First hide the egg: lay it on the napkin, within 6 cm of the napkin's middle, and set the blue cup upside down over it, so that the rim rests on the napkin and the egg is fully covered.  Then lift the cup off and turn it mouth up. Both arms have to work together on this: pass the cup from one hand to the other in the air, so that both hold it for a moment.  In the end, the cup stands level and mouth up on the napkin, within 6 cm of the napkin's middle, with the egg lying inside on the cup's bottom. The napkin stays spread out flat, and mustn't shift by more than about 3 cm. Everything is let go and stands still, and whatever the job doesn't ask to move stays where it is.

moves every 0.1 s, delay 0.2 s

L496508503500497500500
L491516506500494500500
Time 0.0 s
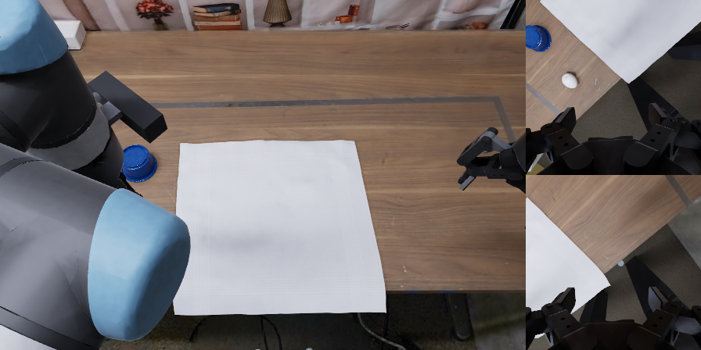C561 R581620304499600501577501436085 L457619303499600500576501435085

L481535514500488500500
L474549519499483500500
L465565524499478500493
L462570526499476500493
L460574527499475500486
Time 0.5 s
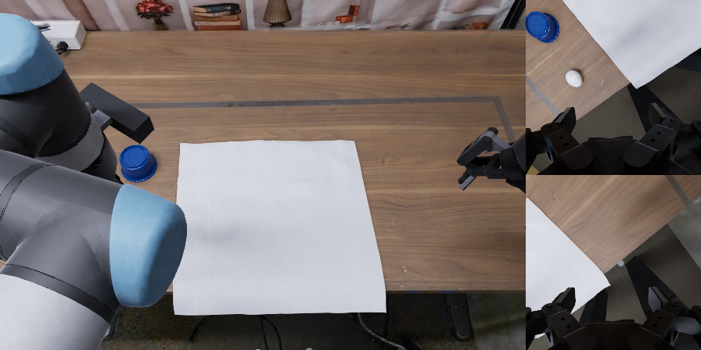C561 R581620304499600501577501436085 L450632308500600501585501447085

L460574527499474500492
L463569523499476500488
L466564521499478500495
L475547514499484499495
L482535510499489499500
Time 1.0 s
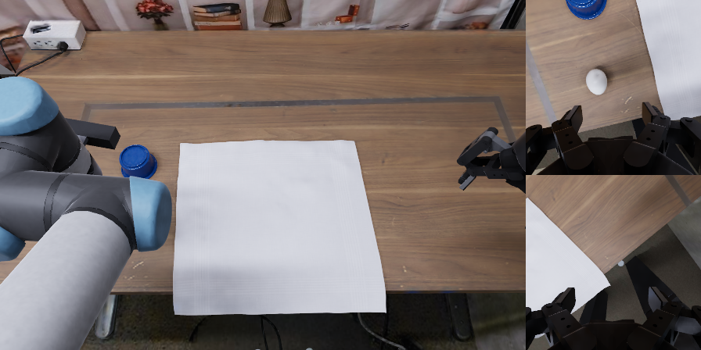C561 R581620304499600501577501436085 L431665322500600501599500486065

L492517502499495500500
L496510499
L499503497
L500503497
L500502497
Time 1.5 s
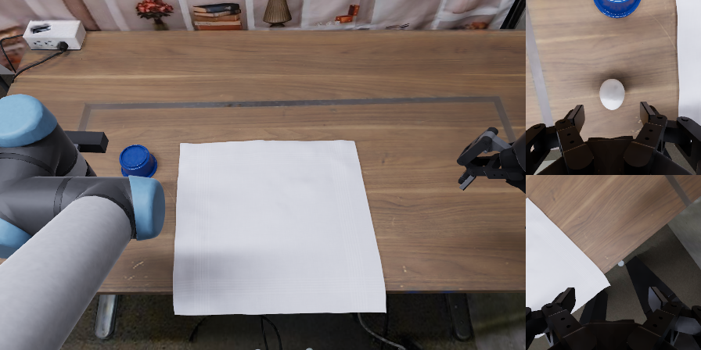C561 R581620304499600501577501436085 L427673325500600501600500496065

L500502497
L500502497
L500502497
L500502497
L500502498
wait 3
L500508500500501500500
L500515500500503500500
L500529500499505500500
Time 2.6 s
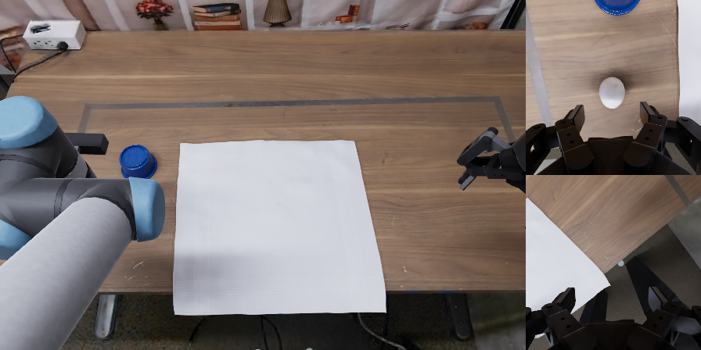C561 R581620304499600501577501436085 L427674324500600500600500496065

L500538500499505500500
L500538500499503500500
L500530500
L500521500
L500518499
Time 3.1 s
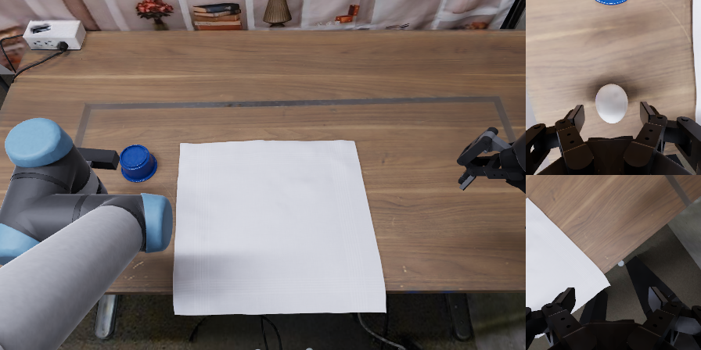C561 R581620304499600501577501436085 L427687324500600500600500490065

L500511499500501500492
L500505499500501500492
L500501500500500500460
L500501500500500500460
L500500500500500500460
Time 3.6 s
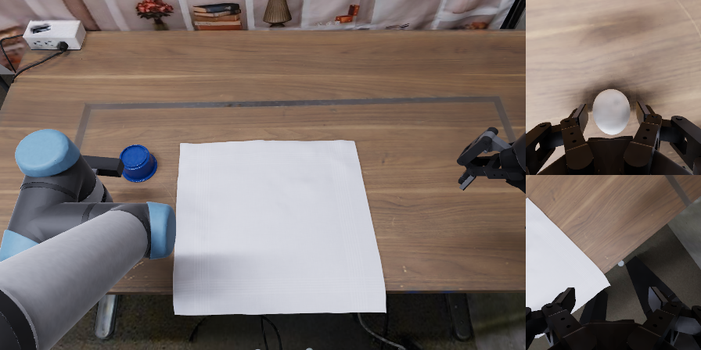C561 R581620304499600501577501436085 L427692324500600500599500490056

L500500500500500500460
L500499499499500500460
L500499500500500500460
L500492500
L500484501
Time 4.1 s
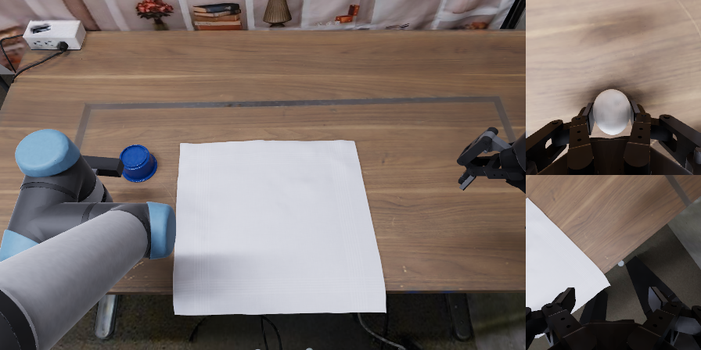C561 R581620304499600501577501436085 L427692324500600499600500490040

L500470501
L500460502
L500462502
L500469502
L500484502
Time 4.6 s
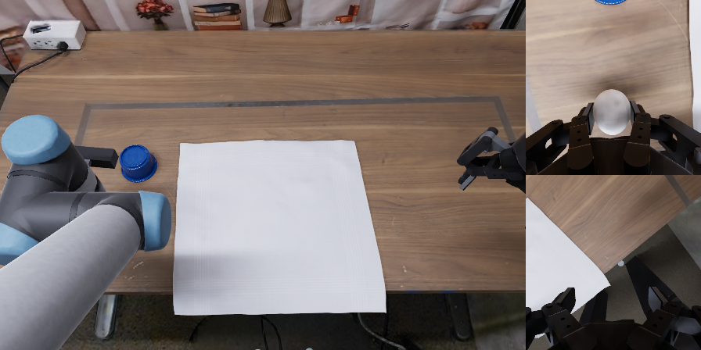C561 R581620304499600501577501436085 L427680324500600499600500490040

L500491502
L500498502
L500498502
L500498502
L500499502
L500499502
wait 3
L509498500500502500490
L517497500500503500490
L537494500500509500490
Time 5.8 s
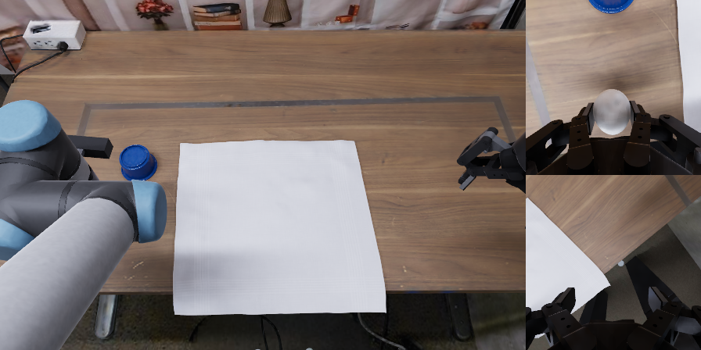C561 R581620304499600501577501436085 L427676324500600500599500490040

L549493499500513500490
L567493498500519500490
L574494497500520500490
L581497497499522500490
L580499497499521500490
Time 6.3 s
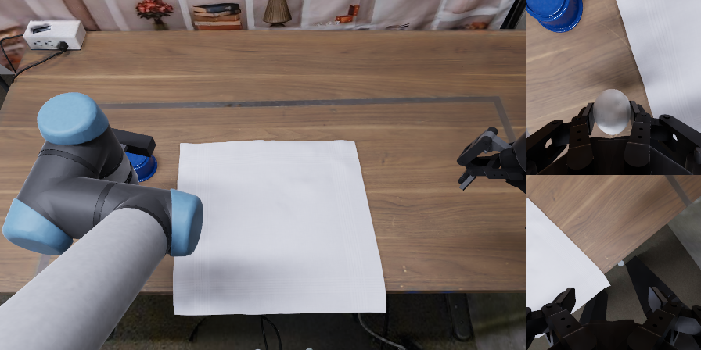C561 R581620304499600501577501436085 L451673325500600500595500469040

L580502498500522500490
L580504498500522500490
L580510498500519500490
L578514499500515500490
L558529499500508500490
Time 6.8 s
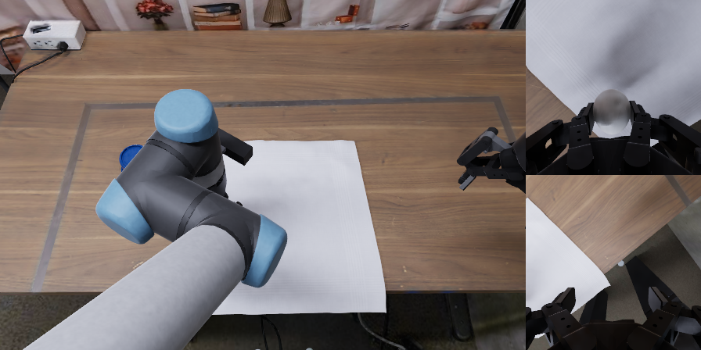C561 R581620304499600501577501436085 L483673326500600500581500442040

L540541499500504500490
L516541499
L507531499
L500520499
L499517498
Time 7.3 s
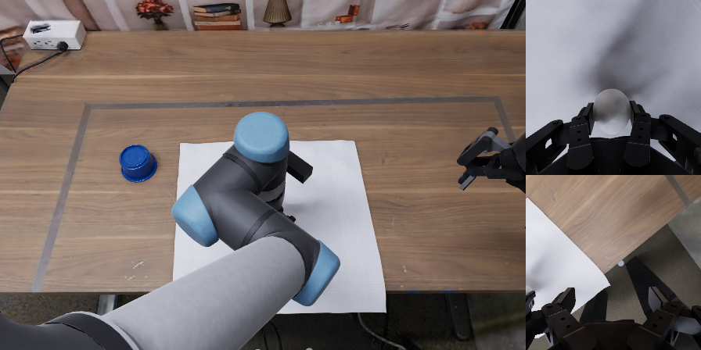C561 R581620304499600501577501436085 L504687327500600500575500434040

L499510498
L499506498
L499502498499500500514
L499502498499500500512
L499502499499500500512
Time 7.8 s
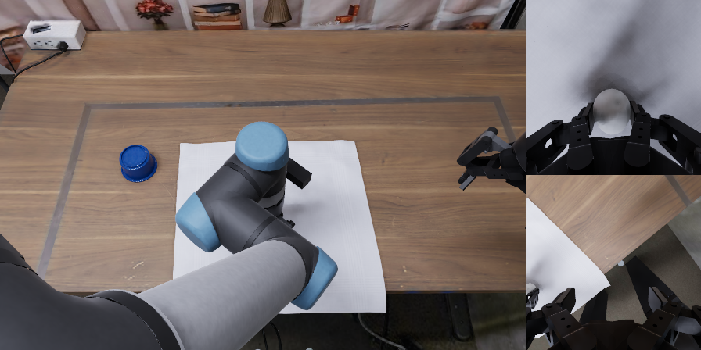C561 R581620304499600501577501436085 L504691327500600500575500434040

L499501499500499500508
hold
hold
hold
L499493500500500500505
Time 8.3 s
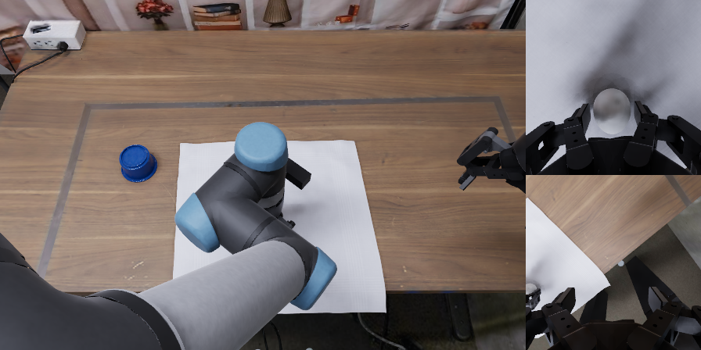C561 R581620304499600501577501436085 L504691327501600500575499434052

L500485500500500500505
L500470500500500500516
L500461500500500500511
L484454510500500500527
L470453519500500500517
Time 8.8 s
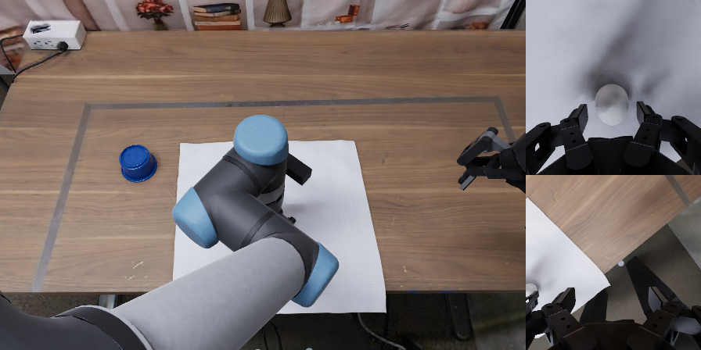C561 R581620304499600501577501436085 L503683326500600500575499434068

L448468532500500500516
L440484538
L432497542
L432498542
L431498541
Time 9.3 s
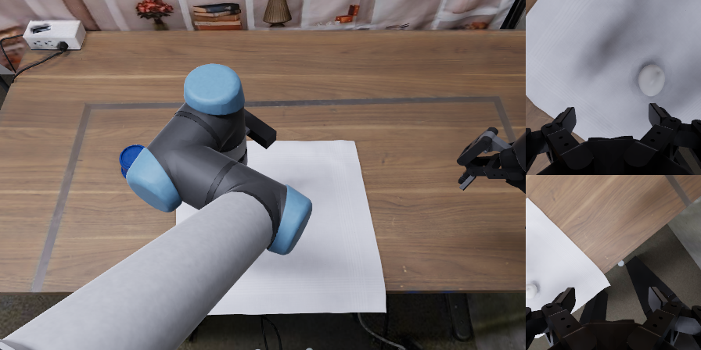C561 R581620304499600501577501436085 L482671339500600499575499434084

L431498541
L432498541
L432499541
L438499538
L444500533
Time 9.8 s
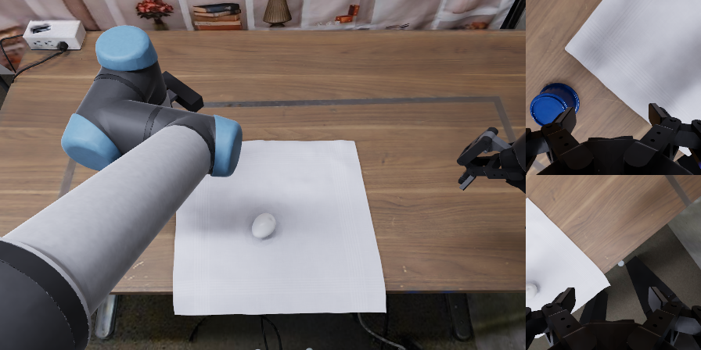C561 R581620304499600501577501436085 L451670356500600500575499434084

L460500524
L470500517
L486500508
L493500503
hold
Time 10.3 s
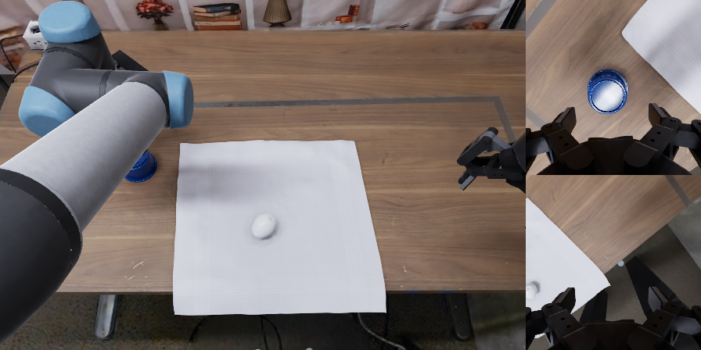C561 R581620304499600501577501436085 L433670366500600500575499434084

hold
L499511500
L499521500
L499536500
L499543500
L499539499
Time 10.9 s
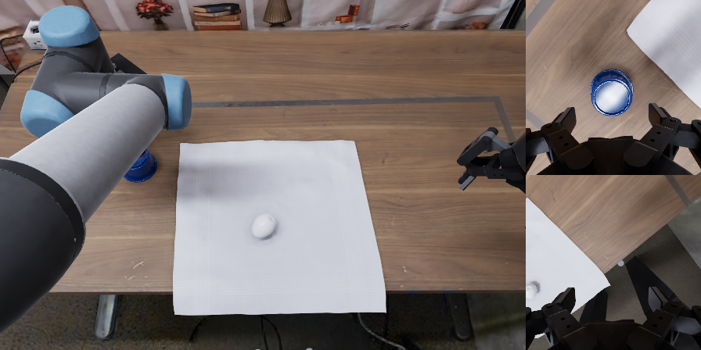C561 R581620304499600501577501436085 L433674366500600500575500434084

L499530499
L499522499
L499521499
L499514498500500500492
L499507498500500500492
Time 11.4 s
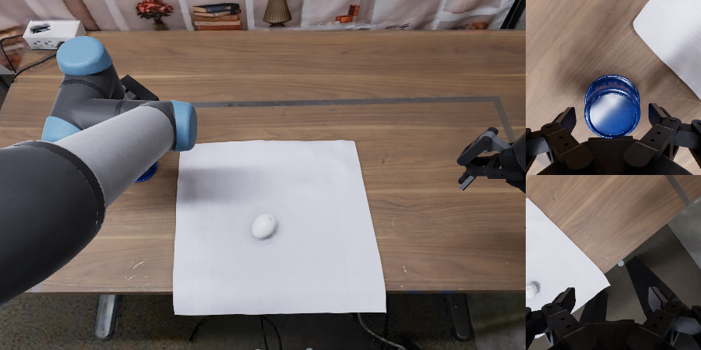C561 R581620304499600501577501436085 L433688366500600500575500434084

L499502498500500500460
L499501499500500500460
L499501499500500500460
L499501499500500500460
L499500499500500500460
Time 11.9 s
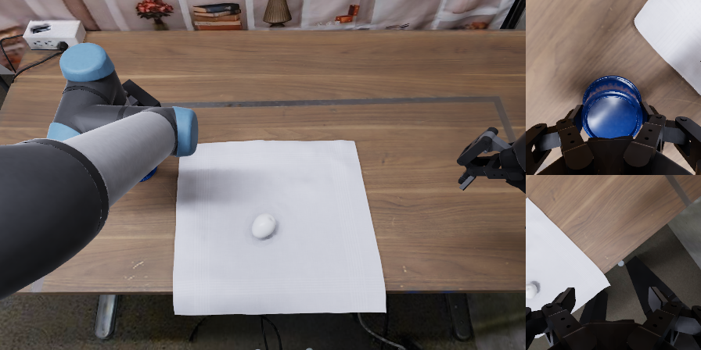C561 R581620304499600501577501436085 L433690366500600500575500434063

L499500499500500500460
L499493499
L500487499
L500475499
L500467500
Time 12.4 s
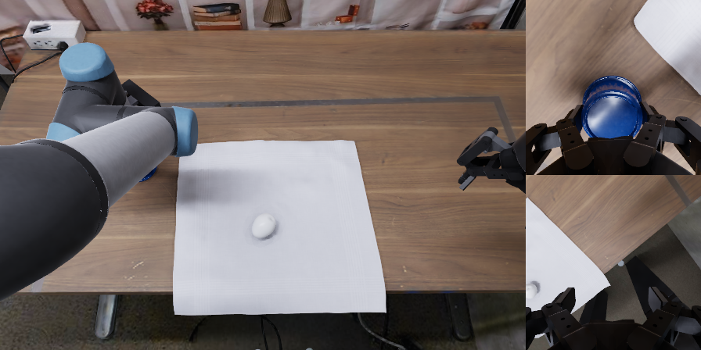C561 R581620304499600501577501436085 L433688366500600500575500434063

L500467501
L500473502
L500485502
L500491502
L500496501
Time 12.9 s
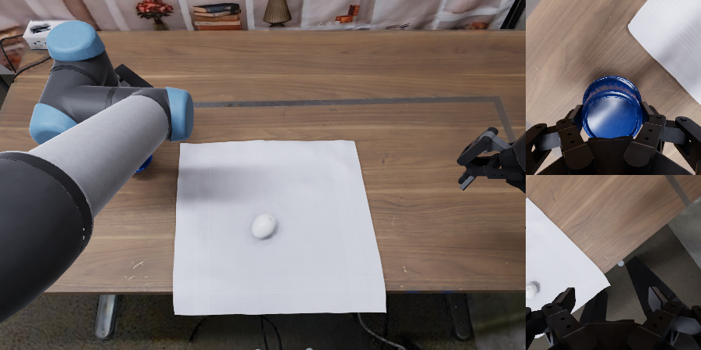C561 R581620304499600501577501436085 L433677365500600500575500434063

L500497501
L500498501
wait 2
L507497494
L513496488
L530493473
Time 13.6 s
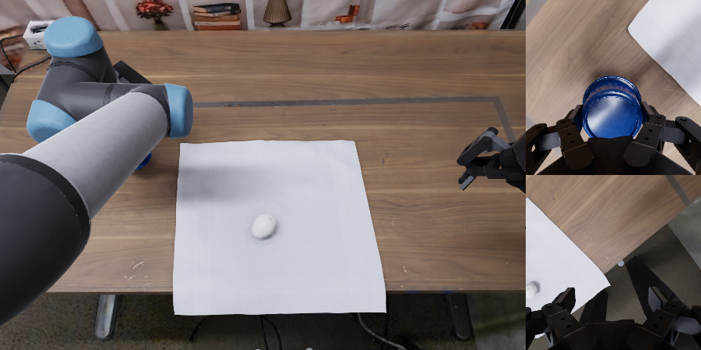C561 R581620304499600501577501436085 L433677365500600500575500434063

L541491464
L555489451
L559489447
L563492442
L564494443
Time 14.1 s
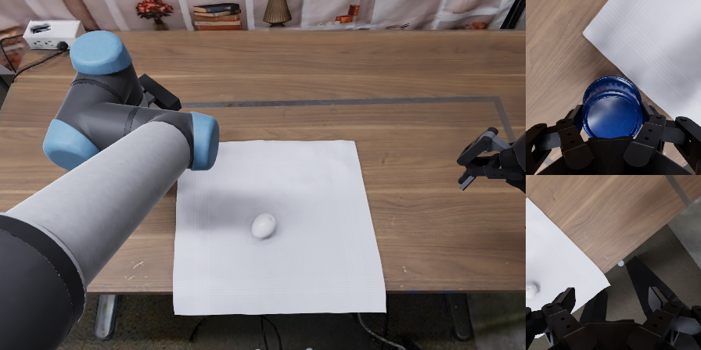C561 R581620304499600501577501436085 L452673349500600500575500434063

L564499442
L564501443
L558504447
L553504451
L538504464
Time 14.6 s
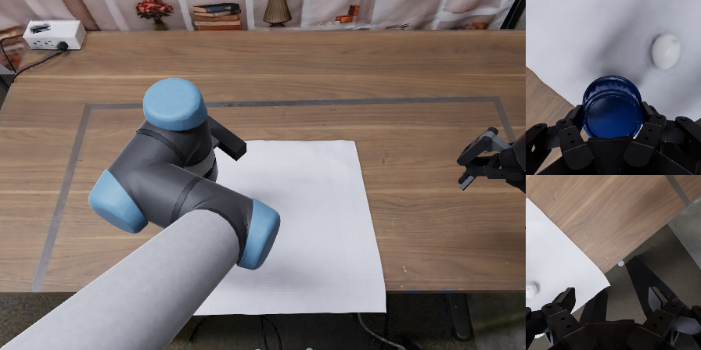C561 R581620304499600501577501436085 L481672325500600500575500434063

L528503474
L512502488
L506502494
hold
hold
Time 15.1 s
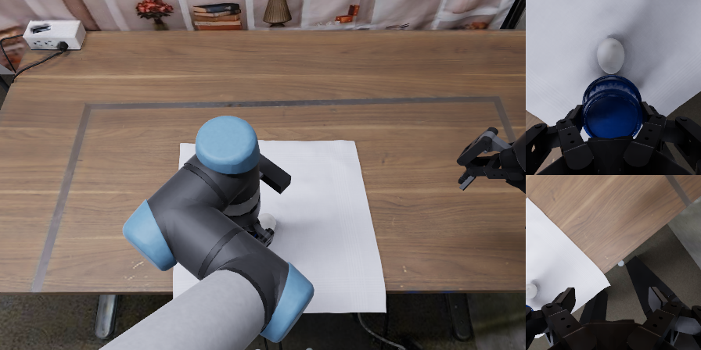C561 R581620304499600501577501436085 L493673315500600500575500434063

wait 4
L506501506499500501490
L513502513
L523505523
L528507529
L525515526
L519521519
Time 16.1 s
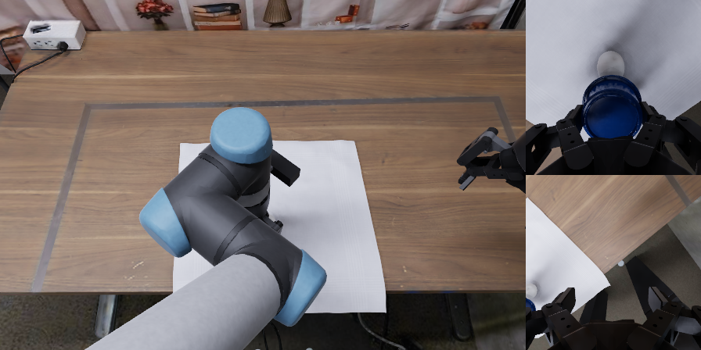C561 R581620304499600501577501436085 L499675322500600499575500434063

L509523509
L505519505
L501516501
L501517500
L500517500
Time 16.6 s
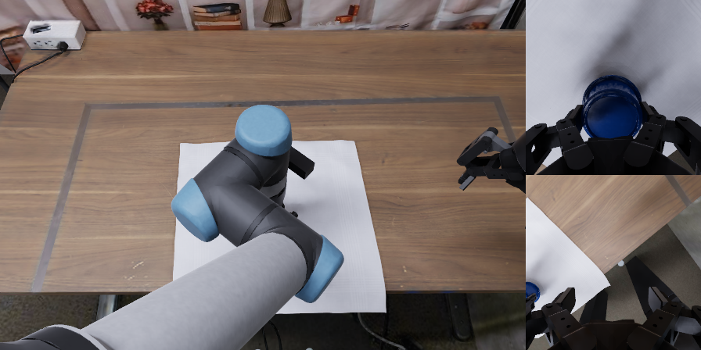C561 R581620304499600501577501436085 L504683327500600500575500434063

L500517500
L500511500
L500505500
L500501500499500501518
L499501500499500501518
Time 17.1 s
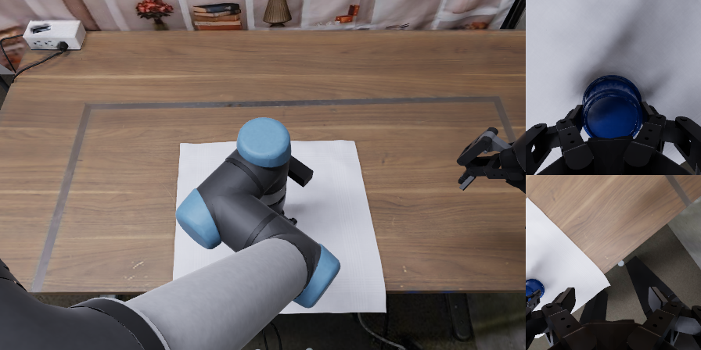C561 R581620304499600501577501436085 L504689327500600500575500434063

L500501501500500500518
L500500501500500500512
hold
hold
hold
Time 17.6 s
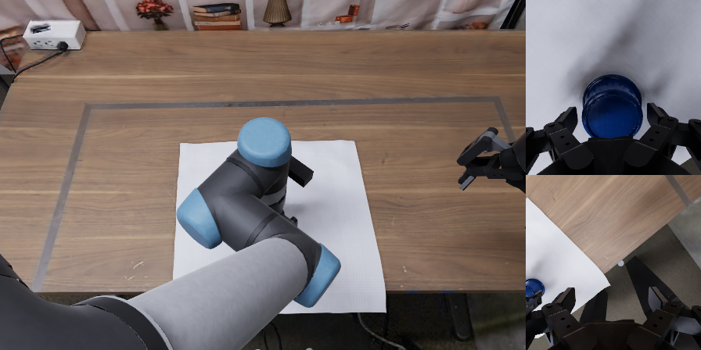C561 R581620304499600501577501436085 L504689327499600499575500434081

hold
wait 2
L500500500500500500460
L500500500500500500460
R498501502499500502500 L500499500500500500460
R495501504498500503500 L500499500500500500460
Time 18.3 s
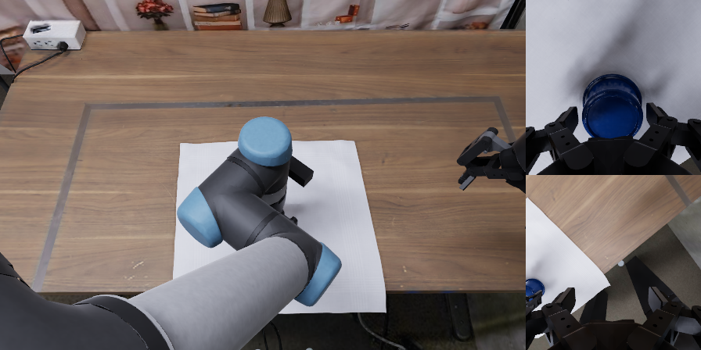C561 R581620304499600501577501436085 L504689327499600499575500434064

R490502509496500507500 L500499500500500500460
R486503512494500510500 L500498501500500499460
R480504518492500514500 L500491501
R476505521491500516500 L501485501
R472505524489500519500 L501477500
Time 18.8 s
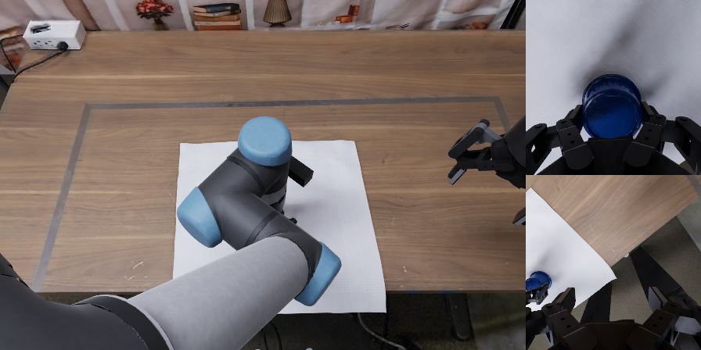C561 R576621307488599493576505436085 L503689327499600498575499434063

R470506525488500520500 L501474500
R470506526488499521489 L501466500504500495490
R470506526489499521489 L502462501507500489490
R470505526488500521483 L503462501511500480490
R470505526488500521493 L503467502514500474490
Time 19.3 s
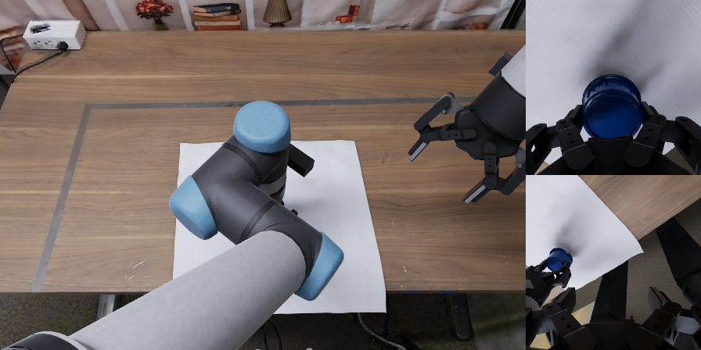C561 R564624317462590477574514434079 L504678327502600501575499434063

R470505526488500520487 L503469501516500471490
R470506526488499521493 L503469501516500471490
R470506527488500521487 L504469501515500471490
R470506527488500521493 L504470501515500471490
R471506527489500520487 L505470501516500471490
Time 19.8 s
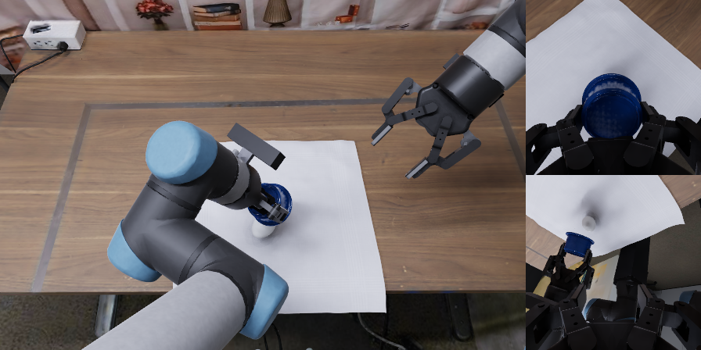C561 R549626328435564459567524430060 L506662328544586526571484432063

R471506526488499521493 L504470501516500471490
R471506526488499521487 L504470501516500471490
R470505526488500521493 L504470501515500471490
R472505526489500519490 L504471500515500471490
R473505525489500519500 L504471500514501471490
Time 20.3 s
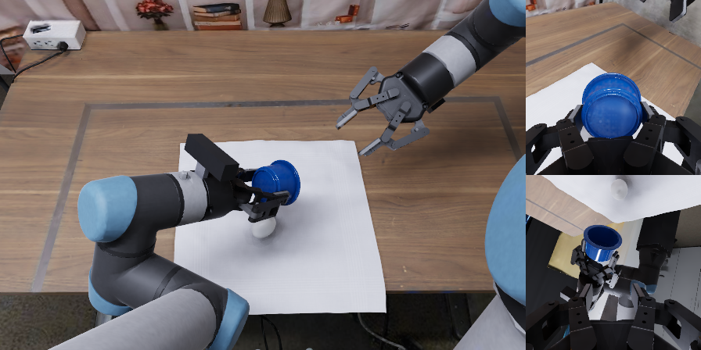C561 R535629339420531449559529425040 L508648329575549545561474426063

R478505521491500516500 L503474500513501474490
R481505517492500514500 L503476501512500477490
R487503512495500509500 L502482501509500483490
R490503509496499507500 L502485501506500488490
R495502505499500503500 L501492500503500494490
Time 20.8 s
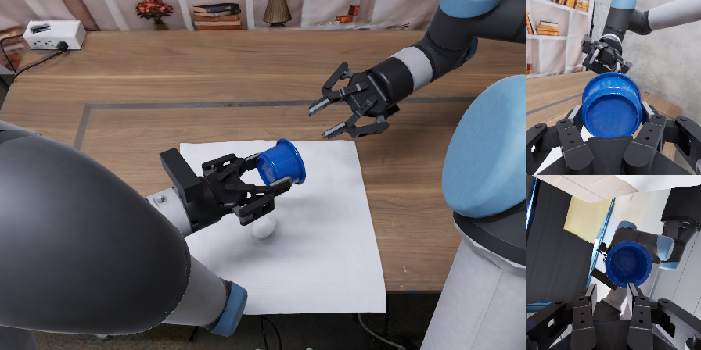C561 R526630348415504447551531420037 L509636330586507551550469419063

R498502502 L501496500
hold
hold
hold
hold
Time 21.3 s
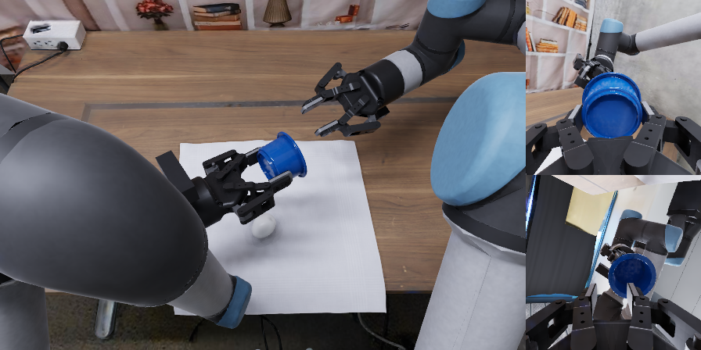C561 R524631349415501447551531420037 L510634330586501551549469418063

R493499496
R486499492500499500500
R474499485499498501500
R468499482
R470499482
R476499486
R482499489
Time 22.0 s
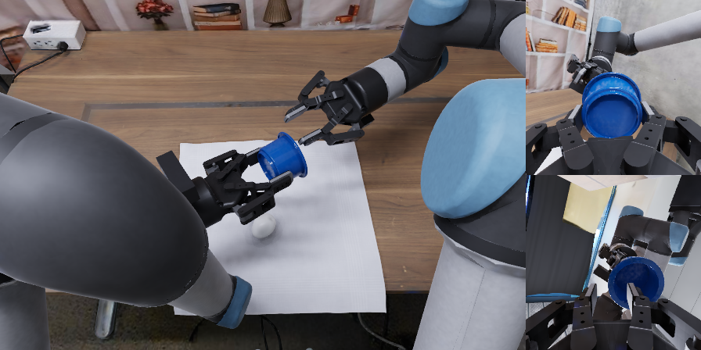C561 R514631342416499445552530420037 L510634330586501551549469418063

R483498490
R490498493500500500491
R495498496500500500491
R499499499501500500464
R499499499501499500472
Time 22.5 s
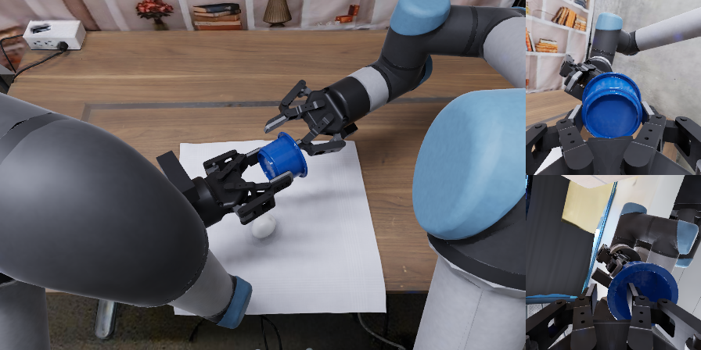C561 R509631339416499446552530420028 L510634330586501551549469418063

R499499499501499500474
R499499499500500500488
R499499499500500500488
R498499499500500500488
hold
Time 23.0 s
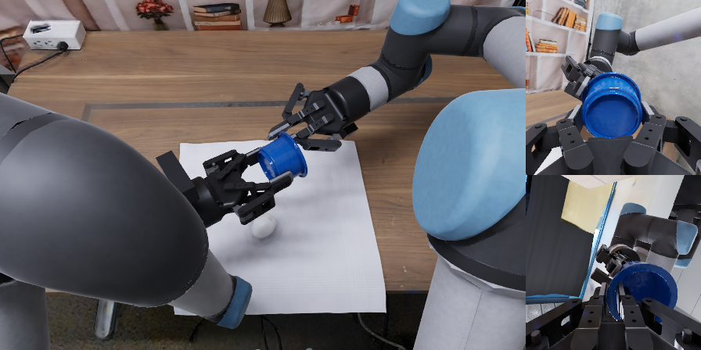C561 R509631339416500445552531420012 L510634330586501551549469418063

hold
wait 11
L500501500500500500522
L500501500500500500522
L500501500499500501522
L501500500499500501515
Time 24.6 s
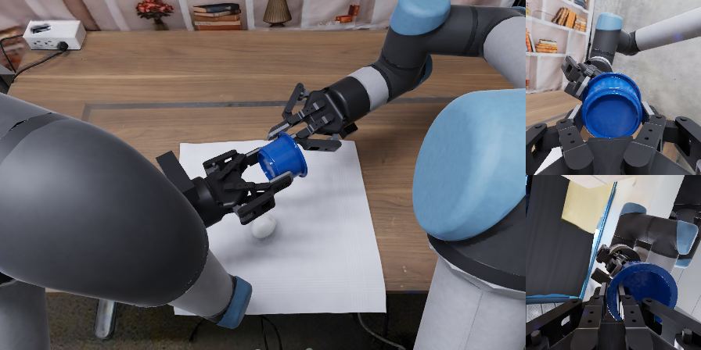C561 R509631339416500445552531420011 L510634330586500551549469418070

L494500496
L488500493
R503502502502500497490 L473500486
R506505503503500494490 L463499481
R510510505507500488490 L455502478497500506500
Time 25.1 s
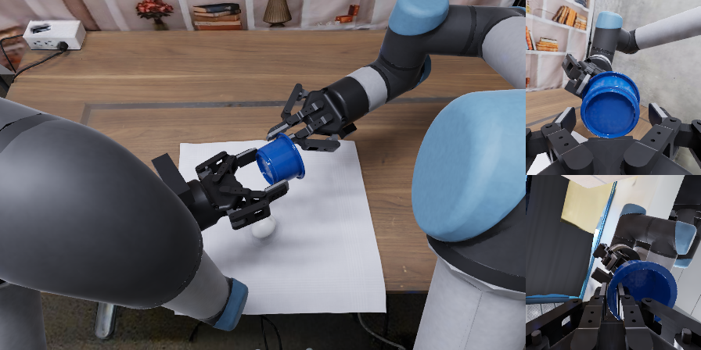C561 R508631339416500445552531420011 L507634328586502551549469418085

R512513506509501483490 L454505478494500513500
R512519508513501477490 L457509481490500519500
R510523508514501474490 L460510482490500520500
R506528507516500472490 L463511484489500521500
R503528506516501472490 L462511484490500521500
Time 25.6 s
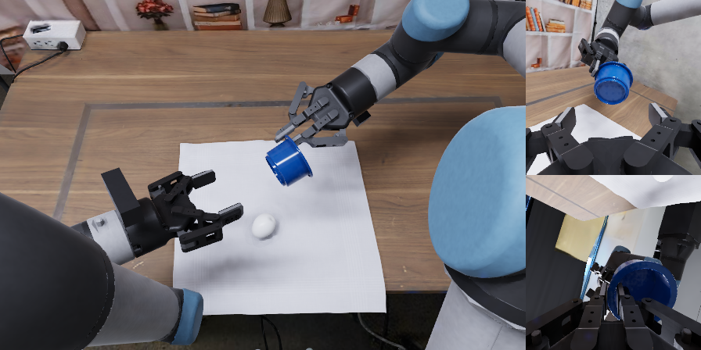C561 R513638342420532448560529425011 L488638318584524549554469422085

R500529505516501472490 L462511485490500521500
R500528505515501472490 L462512485490500521500
R498529505515501472490 L467511486491500519500
R498528505516501472490 L471509488492499516500
R497528504516501472490 L478506492495499511500
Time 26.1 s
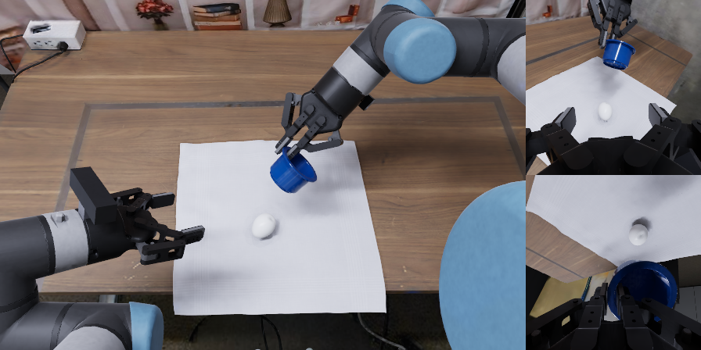C561 R513651344443574463570520431011 L472643310571557541563474427085

R497528504516500472490 L482504495496500508500
R497528504516501472490 L490501498499500504500
R497527505516501472490 L495499499
R498526504514501475490 L499498500
R497525504512500478490
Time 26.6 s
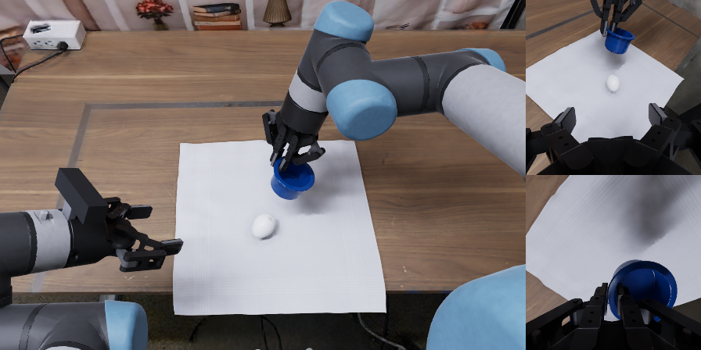C561 R511663346480597488575507434011 L466645307564567537566477428085

R497525503507500486490
R496524503504501493490
R499517502
R500510501
R501504500
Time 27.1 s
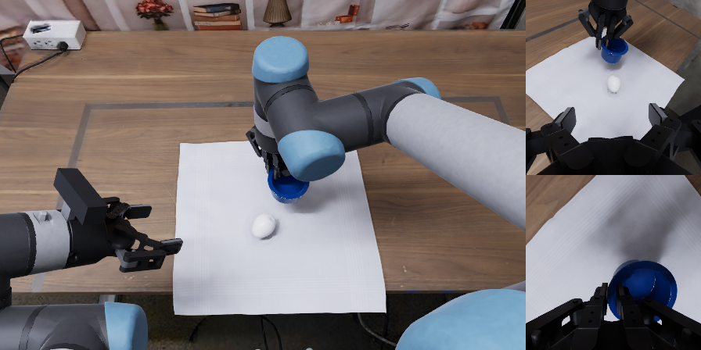C561 R509672348500600500575501434011 L466645307564567538566477428085

R501504500
R501504500
R501503500
hold
hold
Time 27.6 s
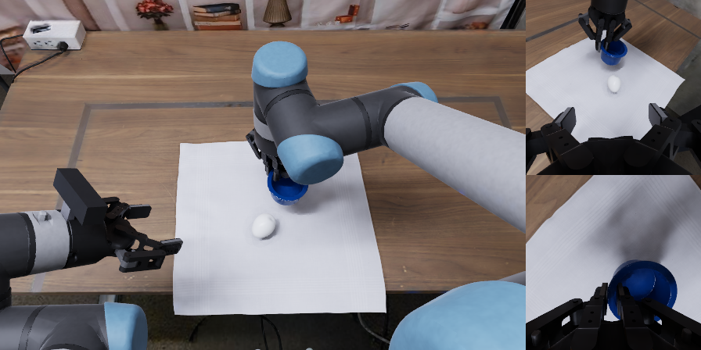C561 R509673348500600500575500434011 L466645307564567538566477429085

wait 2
R500507500499500499490
R500513500497500498490
R500521500496500497490
R500524500495500497490
R499521500497500499490
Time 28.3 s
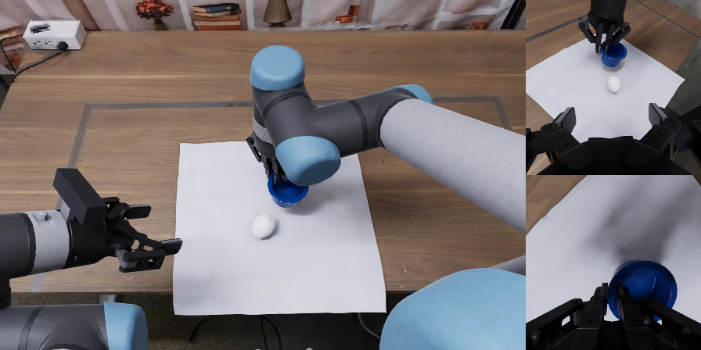C561 R510677347502600497575497434011 L466645307564567538566477429085

R499515501
R499510501
R499511500
R499507500
R499503500
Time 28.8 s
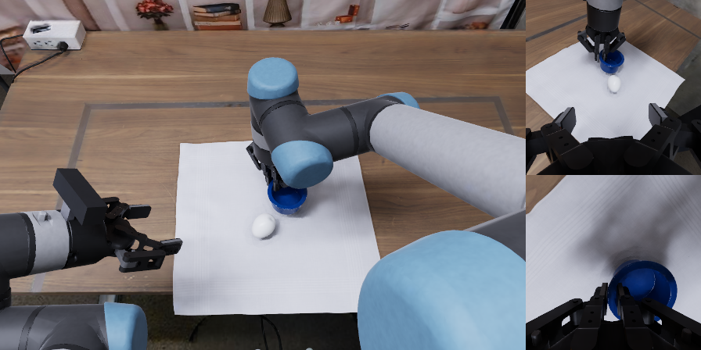C561 R510684347503600495575494434011 L466645307564567538566477429085

R500500500500499500519
R500500500500499500519
R500500500500499500519
R499500500500500500510
hold
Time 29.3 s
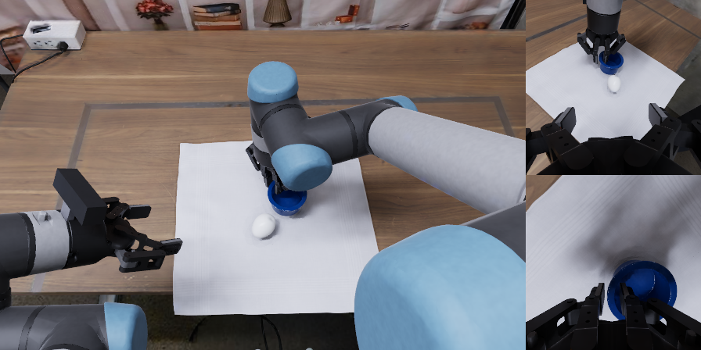C561 R510686347503600495575494434024 L466645307564567538566477429085

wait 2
R499492500
R499485500
R499473500
R499466501
R494464486502500501518
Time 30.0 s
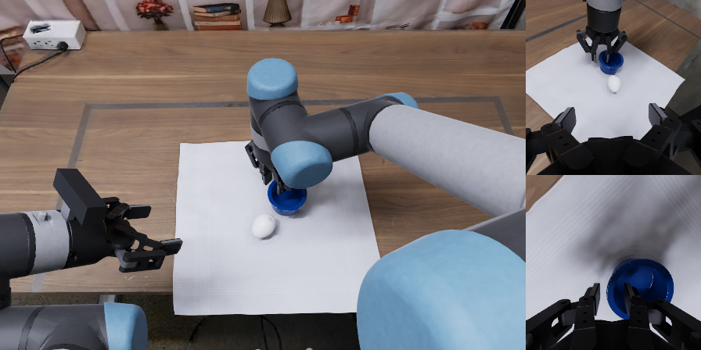C561 R510682347503600494575493434029 L466645307564567538566477429085

R490468471504500501518
R485480456505500502533
R484490453504501502522
R486498460503501502518
R489498470502500501508
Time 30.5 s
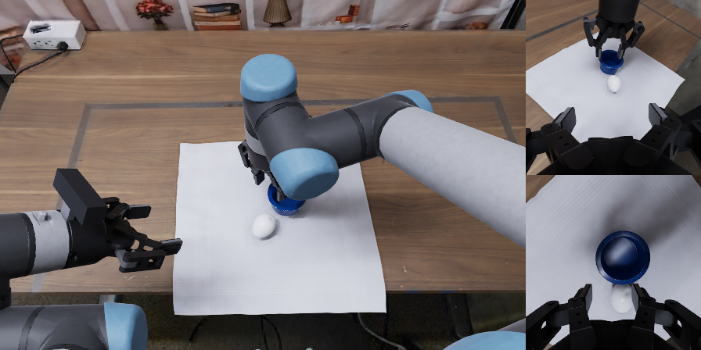C561 R506672334502600498575497434058 L466645307564567538566477429085

R494498486
R497497494
R499497500
R500497500
R500497500
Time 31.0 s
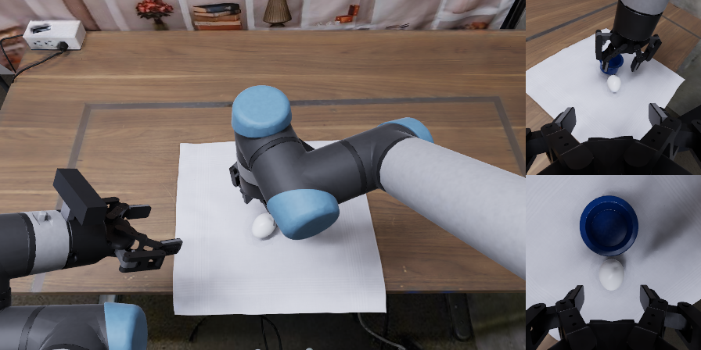C561 R504673327501600499575499434066 L466645307564567538566477429085

R500497500
R500498500
R500498500
R500498500
R499498500
R500498500
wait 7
R500507500500501500500
R500514500
R500529500501502501500
R501539500
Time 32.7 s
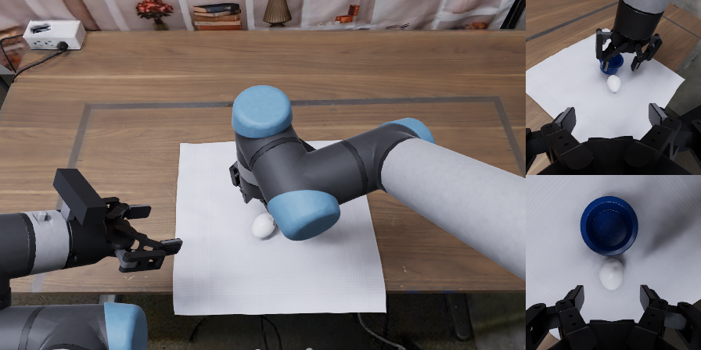C561 R504674327501600500574499433066 L466645307564567538566477429085

R501540499
R501533499
R500524499
R500521499
R500513499499501500492
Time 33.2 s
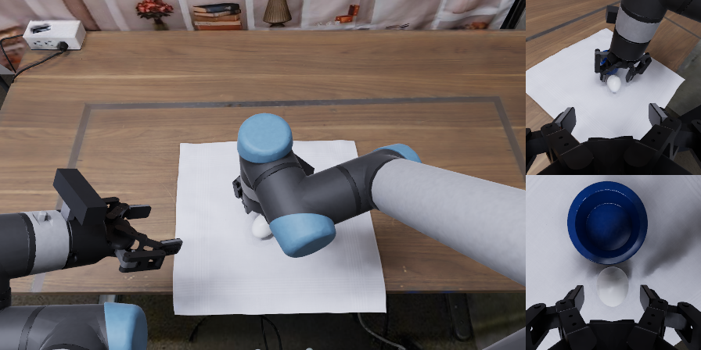C561 R504687327500600501574501432066 L466645307564567538566477429085

R500507499499501500492
R500503499499500500460
R501503499499500500460
R500502500499500500460
R500502500500500499460
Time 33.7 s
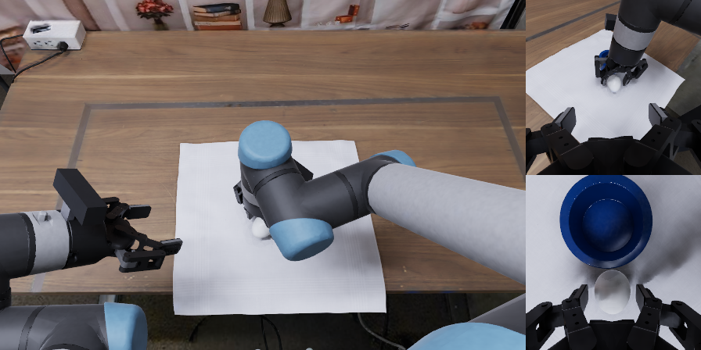C561 R504690327499600501573501432049 L466645307564567538566477429085

R500501499500500499460
R501502499500500500460
R501495499499501500460
R500487500
R500473500
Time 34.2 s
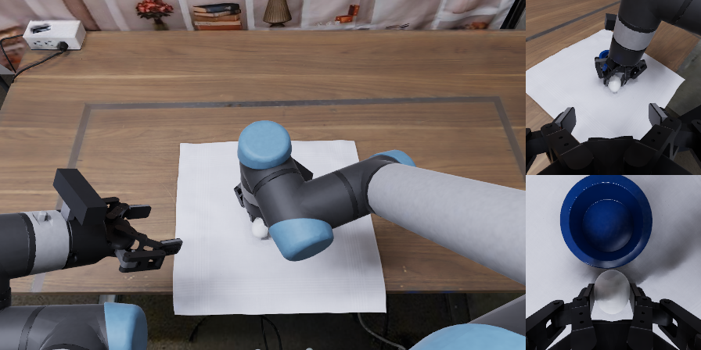C561 R504689327499600501574501432040 L466645307564567538566477429085

R500464500
R500465500
R500472501
R499486501
R499493501
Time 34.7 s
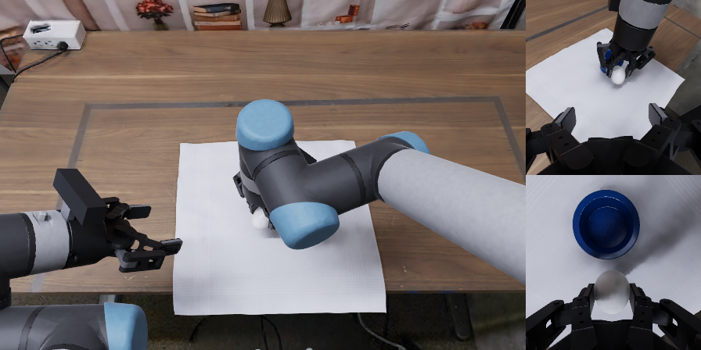C561 R504677326500600500573500432040 L466645307564567538566477429085

hold
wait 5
R505500506
R511500512
R518501520
R522502524
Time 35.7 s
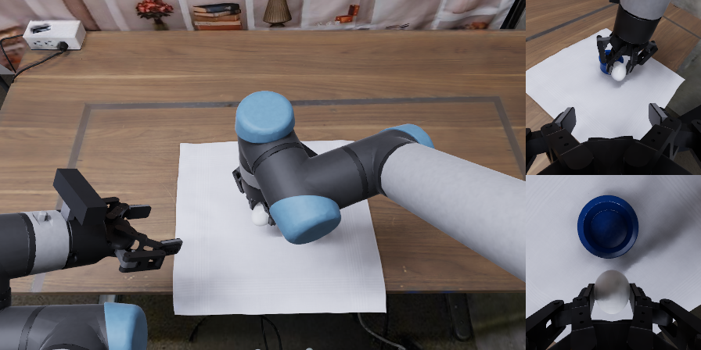C561 R505674329500600500573501432040 L466645307564567538566477429085

R525502527
R525503527
R520509521
R514514515
R507516507
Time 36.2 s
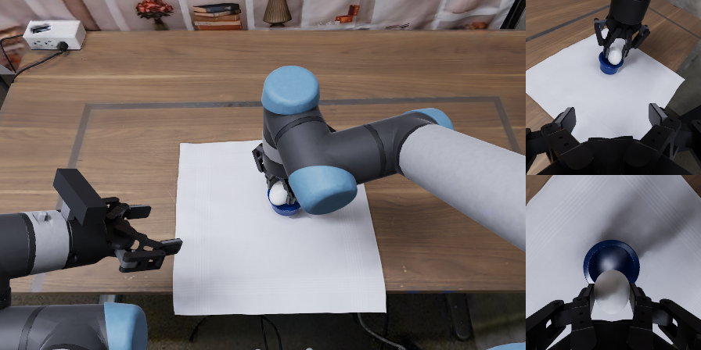C561 R515675340500600501573501432040 L466645307564567538566477429085

R503514503
R501514500
R501514500
R501511499
R501507499
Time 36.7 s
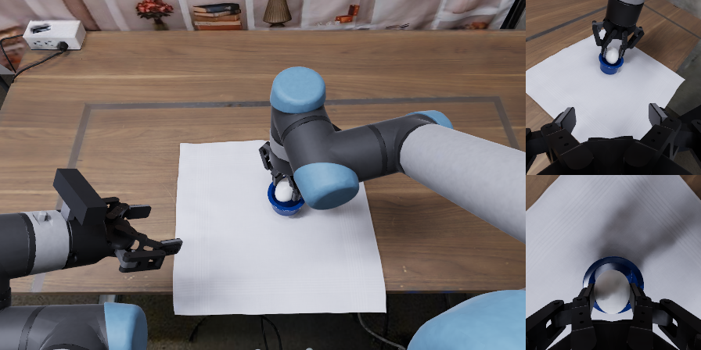C561 R516680342500600501573501432040 L466645307564567538566477429085

R502504499499500500514
R502504499499500500506
R501504499499500500511
R501504499499499500507
R501504499
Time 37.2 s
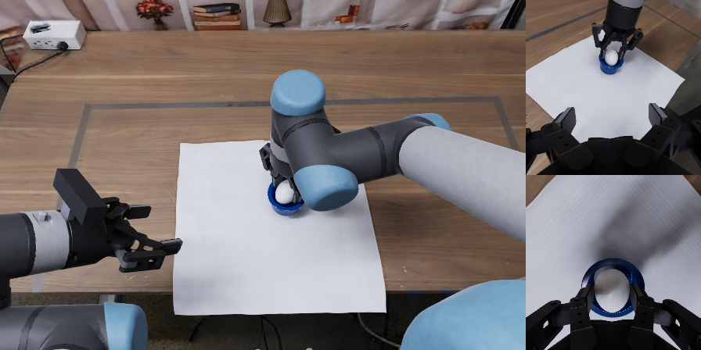C561 R516681342500600501573501432046 L466645307564567538566477429085

R501504499
R500503499
R500503499
R500502499
R500502499
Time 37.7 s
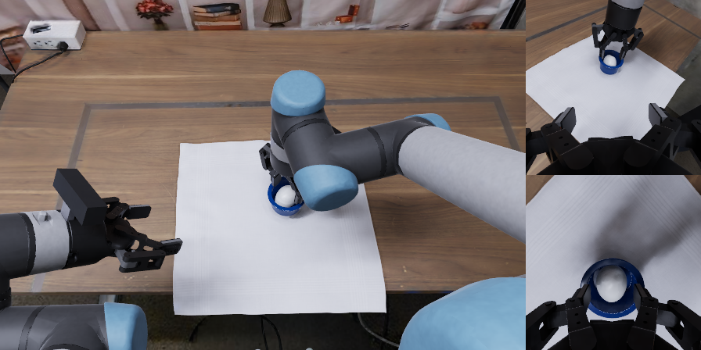C561 R516681342500600500574500432051 L466645307564567538566477429085

R500502499
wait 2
R500492500
R500483500
R506464497501500500526
R512450493501500500526
R524441486501500500533
R531442481501500500521
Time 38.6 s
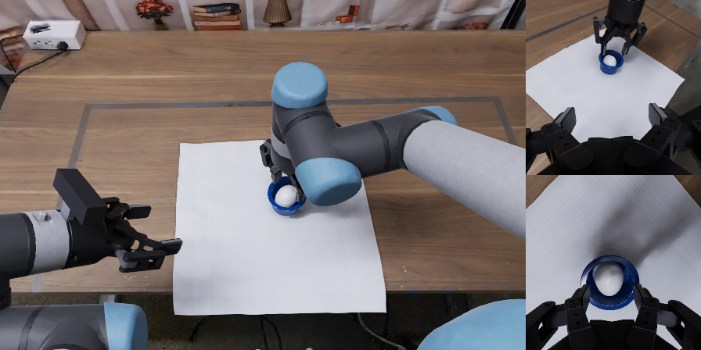C561 R517674341500600499574500432058 L466645307564567538566477429085

R529456483501500500510
R522468488
R511485494
R506492497
R501498499
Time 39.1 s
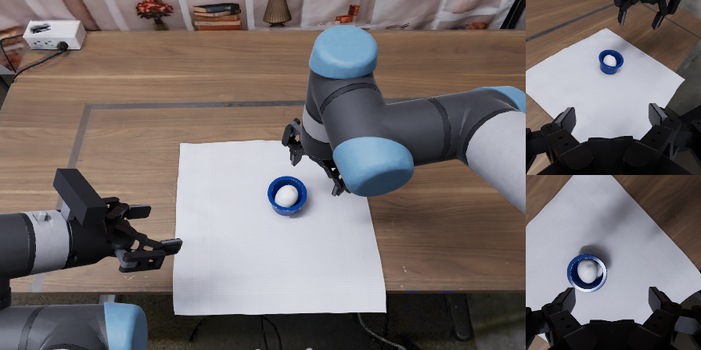C561 R529655335500600500574500432085 L466645307564567538566477429085

R501498500
R501498500
R501498500
hold
hold
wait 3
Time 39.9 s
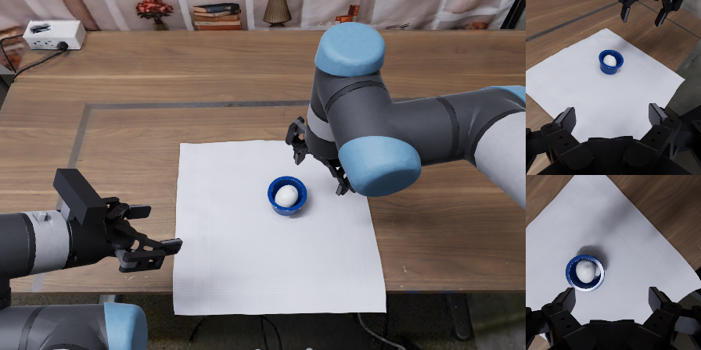C561 R529654334500600500574500432085 L466645307564567538566477429085

hold
hold
hold
hold
hold
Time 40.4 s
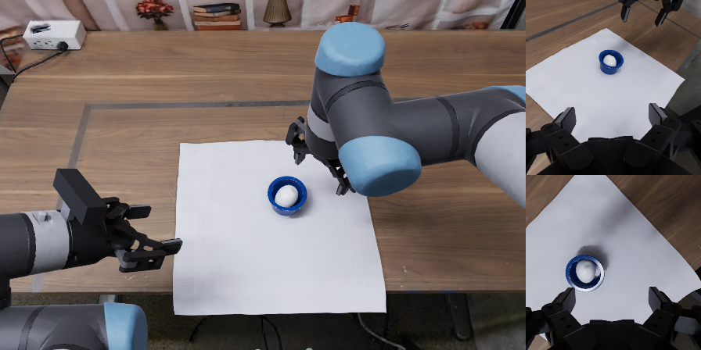C561 R529654334500600500574500432085 L466645307564567538566477429085

hold
hold
hold
hold
hold
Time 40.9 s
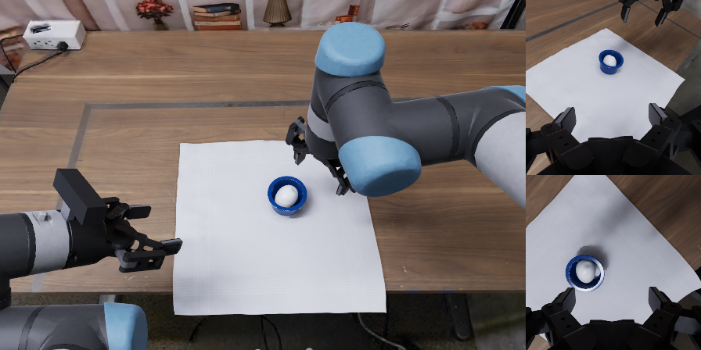C561 R529654334500600500574500432085 L466645307564567538566477429085

done
